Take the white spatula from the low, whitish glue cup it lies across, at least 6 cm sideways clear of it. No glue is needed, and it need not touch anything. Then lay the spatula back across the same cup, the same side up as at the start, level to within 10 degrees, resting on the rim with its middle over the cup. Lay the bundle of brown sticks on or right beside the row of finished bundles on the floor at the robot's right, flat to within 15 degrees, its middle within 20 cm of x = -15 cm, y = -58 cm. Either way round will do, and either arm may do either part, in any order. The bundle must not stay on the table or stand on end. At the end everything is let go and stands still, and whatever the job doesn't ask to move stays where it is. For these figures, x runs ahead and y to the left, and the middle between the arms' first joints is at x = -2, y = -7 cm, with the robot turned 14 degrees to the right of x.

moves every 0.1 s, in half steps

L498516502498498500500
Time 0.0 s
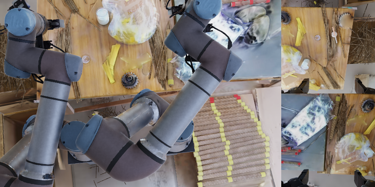C571 R547759424495587550401501487088 L419764409494589546401499489087

L495532503496498499500
L491568509490494496491
L484600514485490495491
L479640519479486495481
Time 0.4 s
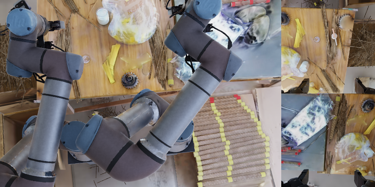C571 R547759424495587550401501487088 L417771410494590543401500487083

L472670522473484492481
L470694523469480491480
L468708523467480491481
L468714523467478491481
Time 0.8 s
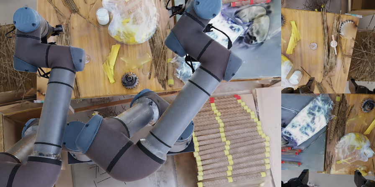C571 R547759424495587550401501487088 L414793413495595531402501480064

L466718523465478490482
L466718523465478490481
L466720523465478490481
L468710523467480491482
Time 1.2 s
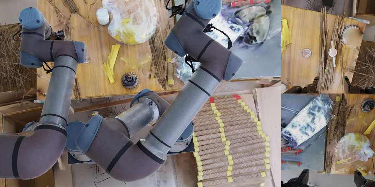C571 R547759424495587550401501487088 L410819416496599517404501471045

L470700522469480491483
L473674518473484492487
L477652517477486492488
L482618511483488495493
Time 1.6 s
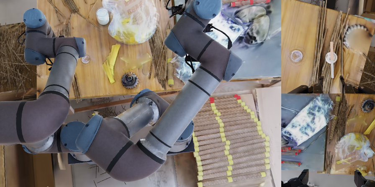C571 R547759424495587550401501487088 L407840418499600505407500464030

L487590508486492496494
L491558505492494497500
L493534503494496499500
L498518502
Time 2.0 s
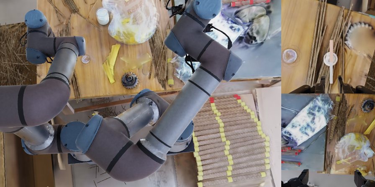C571 R547759424495587550401501487088 L406849419500600500408500462026

L498508502
L500504502
hold
hold
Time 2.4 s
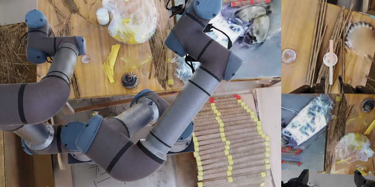C571 R547759424495587550401501487088 L405850419500600499408500461026

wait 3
L500510500
L500520500
L500542500
L500562498
L500568498
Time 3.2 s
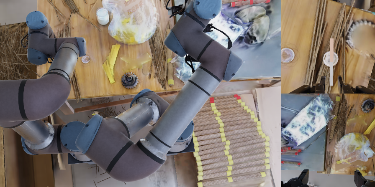C571 R547759424495587550401501487088 L405854420500600500408500461026

L501568496
L499558496
L499546496
L501532496
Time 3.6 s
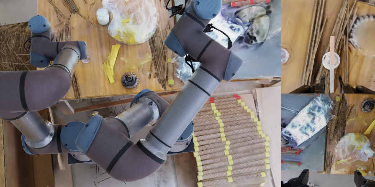C571 R547759424495587550401501487088 L405861420500600500408500461026

L501520496
L501512496
L501508496
L500504498500500500474
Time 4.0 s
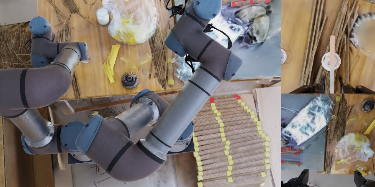C571 R547759424495587550401501487088 L405862419500600500408500461026

L500500498500500500474
L500498498500500500474
hold
L500498500500500500490
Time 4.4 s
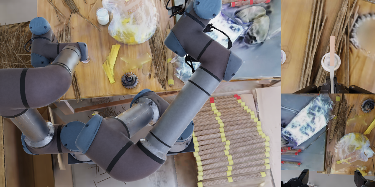C571 R547759424495587550401501487088 L405863419500600500408500461007

L500498500500500500493
L500498500500500500493
L498480500500500500493
L498464500
L470448487
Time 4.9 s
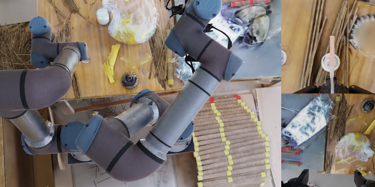C571 R547759424495587550401501487088 L405861419500600499408500461007

L439436476
L400446457
L368462442
L362476439
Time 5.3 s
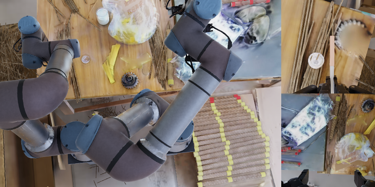C571 R547759424495587550401501487088 L395855414500600499408500461007

L366488440
L390494452
L413496462
L443500475
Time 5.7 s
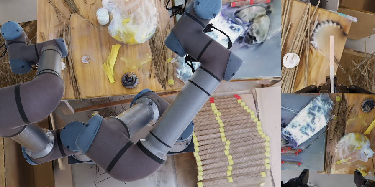C571 R547759424495587550401501487088 L382853408500600500408500461007

L466500484
L481500493
L490502496
L494502499
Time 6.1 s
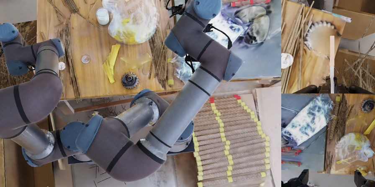C571 R547759424495587550401501487088 L379853407500600500408500461007

L496502499
hold
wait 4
L513500506
L526500512
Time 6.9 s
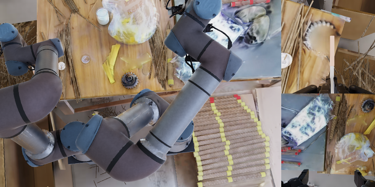C571 R547759424495587550401501487088 L378854407500600500408500461007

L557500525
L583500536
L614498547
L637498557
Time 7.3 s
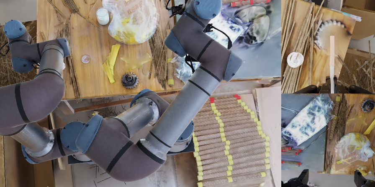C571 R547759424495587550401501487088 L387854411500600500408500461007

L637512555
L631524552
L599540538
L569554523
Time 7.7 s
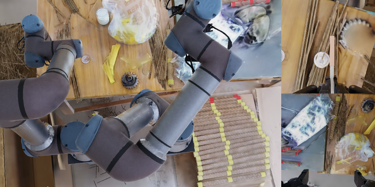C571 R547759424495587550401501487088 L402856418499600500408499461007

L542552513
L523546506
L512532500
L506520499
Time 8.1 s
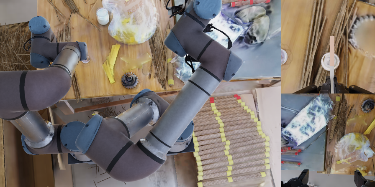C571 R547759424495587550401501487088 L405861419499600500408499461007

L505512497
L504506499
L502504498
L502502498
L502502498
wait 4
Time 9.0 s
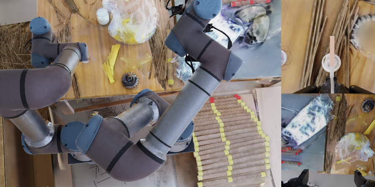C571 R547759424495587550401501487088 L406862419500600500408500461007

hold
R500516500496500499500 L500498500500500500521
R498532500494502499500 L500498500500500500521
R498572502486502500490 L500498500500500500521
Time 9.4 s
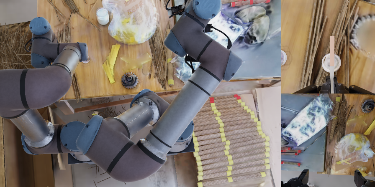C571 R547760424495587549401502487088 L406862419500600500408500461013

R498606502478504498490 L500496500500500500521
R495650503470504499481 L500496500500500500509
R493682503464506498481 L500496500
R493704503458506497479 L500482502
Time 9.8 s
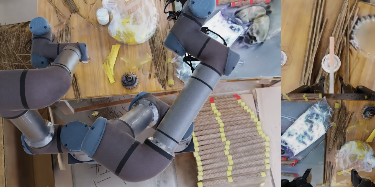C571 R546776425496592539401500489074 L406862418500600499408500461028

R492718501456508497481 L500470502
R492724501454508497479 L498440500
R490728500454508497481 L498414498
R488728500454508497480 L490378488
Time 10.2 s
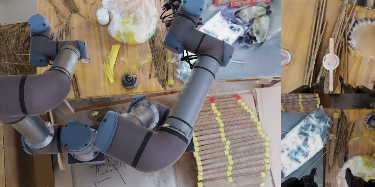C571 R545802425498598521400500492055 L406856419500600499408500461028

R488728502454506497482 L481350479
R481718505462506498486 L466336460
R476708510468504497487 L452330444
R471680514478502498494 L444340432
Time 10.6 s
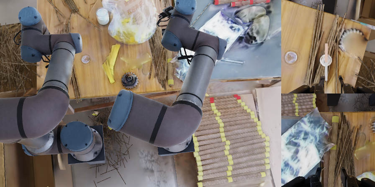C571 R543828426499600505400500495039 L402837415500600499408500461028

R469654517486502498500 L441352428
R471618516492502499500 L446374433
R475590514 L451392439
R482558509 L461418453
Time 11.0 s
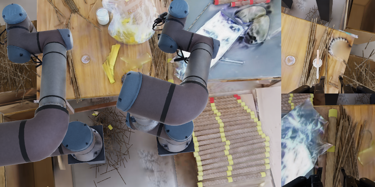C571 R540844429500600501400500495037 L396821407500600499408500461028

R489536504 L469438465
R494520501 L479460476
R498510500 L488476486
R498506500 L493488493
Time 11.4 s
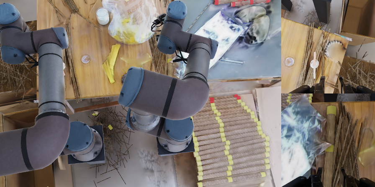C571 R539847429500600500400500496037 L393815404500600500408500461028

L494494497
hold
hold
hold
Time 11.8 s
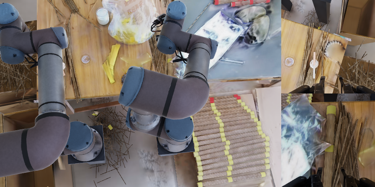C571 R539847429500600500400500496037 L393814403500600500408500461028

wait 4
R504512499
R504526499500502500500
R509552497500504500500
R511576498500506500500
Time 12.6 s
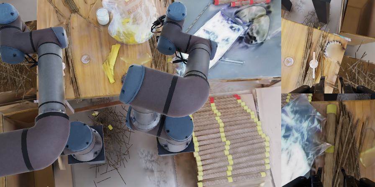C571 R539850429500600500400500496037 L393815403500600499408500461028

R509584497500506500500
R506584499
R504570499
R502556498
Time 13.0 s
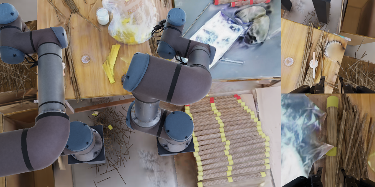C571 R540860429500600500400500498037 L393815403500600500408500461028

R502542498
R500534500
R500524500
R500516500
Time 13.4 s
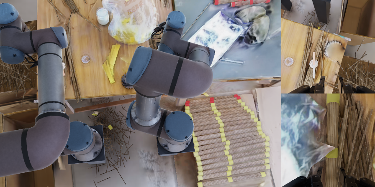C571 R540864429500600500400500498037 L393815403500600500408500461028

R500510500
R500504500
R500502500500500500464
R500498500500500500464
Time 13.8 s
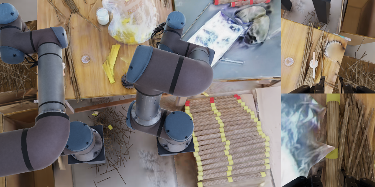C571 R540865429500600500400500498037 L393815403500600500408500461028

R500498500500500500464
hold
R500498500500500500477
R500498500500500500480
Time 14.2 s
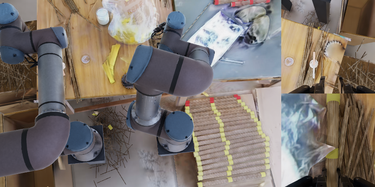C571 R540865428500600500400500498020 L393815403500600500408500461028

R500498500500500500480
R496488499500500500480
R490478500
R480474501
R469472503
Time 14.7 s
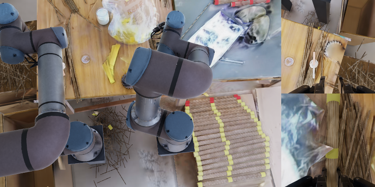C571 R539863428500600500400500498020 L393815403500600500408500461028

R467456503
R467440503
R478398500
R486362500
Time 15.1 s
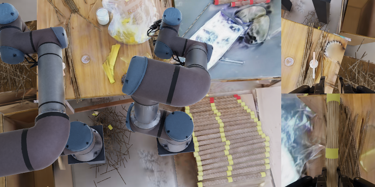C571 R535856428500600500400500498020 L393815403500600499408500461028

R521336493500510500490
R553320486500518500490
R607348475500532500490
R650382463500542500490
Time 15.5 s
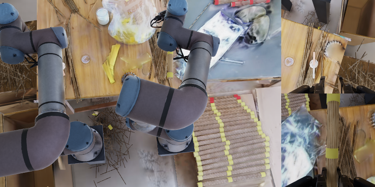C571 R541837427500600500400500505021 L393815403500600499408500461028

R682424452500552500490
R704454444500558500490
R711476433500562500490
R715488425502566500490
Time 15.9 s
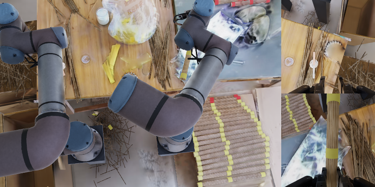C571 R564830421500600499404500528021 L393815403500600499408500461028

R713498411502568500490
R709504400500568500490
R701508385500570500490
R693510373500570500490
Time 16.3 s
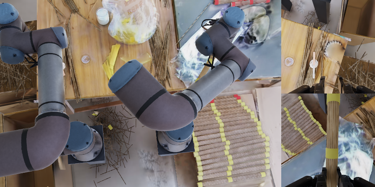C571 R589830410499600500416500554021 L393815403500600499408500461028

R679514357500572498490
R667516343500572498490
R648522325500570498490
R632524313500570500490
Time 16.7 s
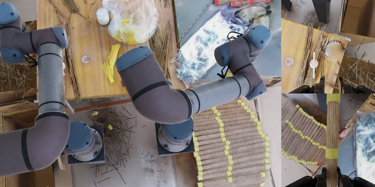C571 R610832392500600500435500576021 L393815403500600499408500461028

R612540305500568500490
R597552299500564500490
R580584308500560500490
R568612318500554500490
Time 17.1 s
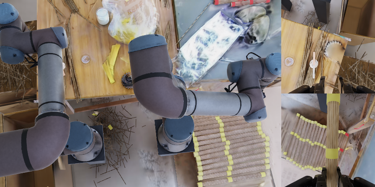C571 R623838369500600500458500591021 L393815403500600499408500461028

R552646340500546500490
R539670360500538500490
R527690385500530500490
R517704406500522500490
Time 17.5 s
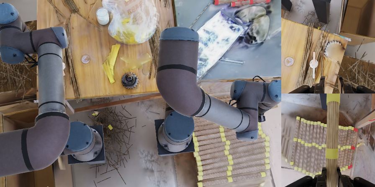C571 R629857351500600500474500597021 L393815403500600499408500461028

R506714426500516500490
R499722441500512500490
R493726454500508500490
R489728466
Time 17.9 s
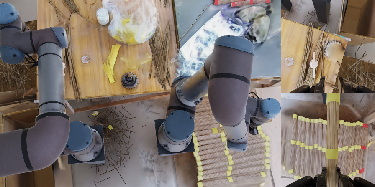C571 R630883343500600500480500598021 L393815403500600499408500461028

R486728471
R483730477
R483720479
R483712481
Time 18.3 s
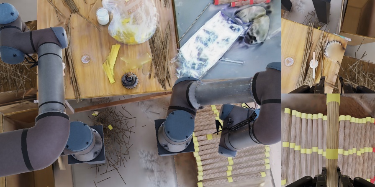C571 R629910340500600500481500598021 L393815403500600499408500461028

R484688485
R486664488
R487628490
R491598492
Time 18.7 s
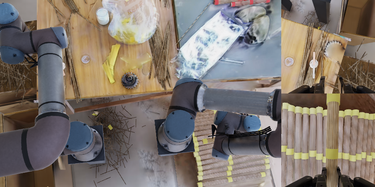C571 R627931339500600500481500598021 L393815403500600499408500461028

R493564495
R496538497
R498520498
R498510498
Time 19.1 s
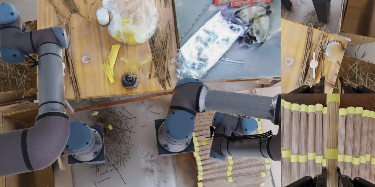C571 R627936338500600500481500598021 L393815403500600499408500461028

R498506498
hold
hold
hold
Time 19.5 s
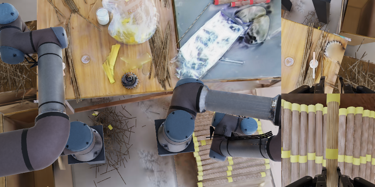C571 R626937338500600500481500598021 L393815403500600499408500461028

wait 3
R500512500
R500528498
R499558494
R497586491500502500490
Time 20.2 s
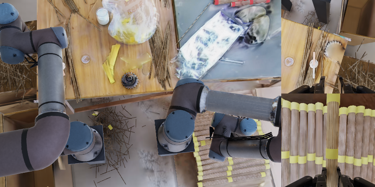C571 R626940338500600500481500598021 L393815403500600499408500461028

R497602491
R497610491
R497596493
R496582497
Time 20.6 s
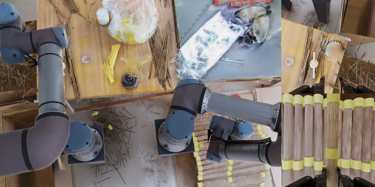C571 R626952337500600500481500598021 L393815403500600499408500461028

R498562498
R498548500
R500530500
R500518500
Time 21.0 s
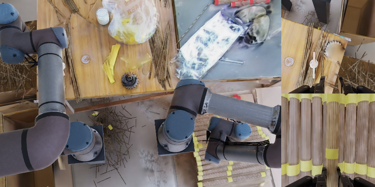C571 R626959336500600500482500598021 L393815403500600499408500461028

R500510500
R500504500
hold
hold
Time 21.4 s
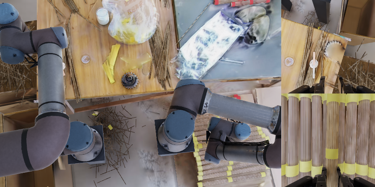C571 R626960336500600500482500598021 L393815403500600499408500461028

hold
hold
R500500500500500500526
R500498500500500500526
R500498500500500500526
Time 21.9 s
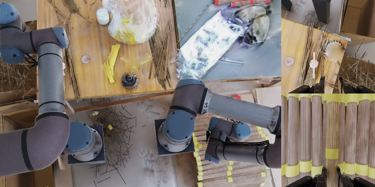C571 R626960336500600500482500598023 L393815403500600499408500461028

R500498500500500500526
R500486500500500500520
R500474500
R502446500
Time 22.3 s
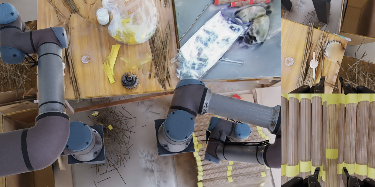C571 R626958337500600500482500598046 L393815403500600499408500461028

R502424500
R502400500
R500386500
R500388500
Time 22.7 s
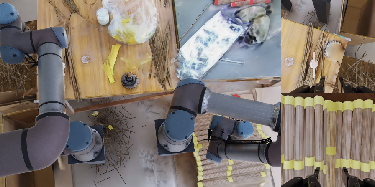C571 R626948336500600500482500598046 L393815403500600499408500461028

R500396500
R500418500
R500436500
R500458500
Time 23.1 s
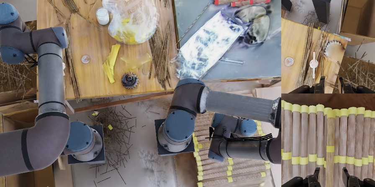C571 R626937336500600500482500598046 L393815403500600499408500461028

R500474500
R502486500
R502492500
hold
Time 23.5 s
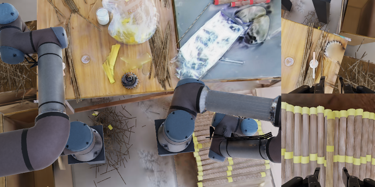C571 R626934336500600500482500598046 L393815403500600499408500461028

hold
hold
hold
hold
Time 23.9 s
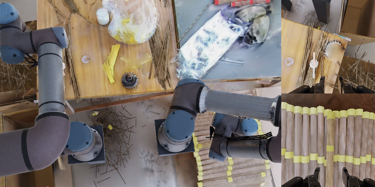C571 R626934337500600500482500598046 L393815403500600500408500461028

hold
hold
hold
hold
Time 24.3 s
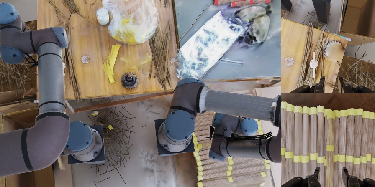C571 R626934337500600500482500598046 L393815403500600500408500461028

hold
hold
hold
hold
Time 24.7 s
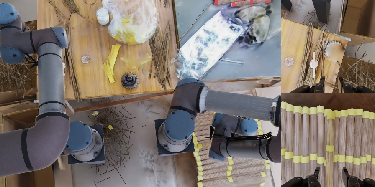C571 R626935337500600500482500598046 L393815403500600500408500461028

done
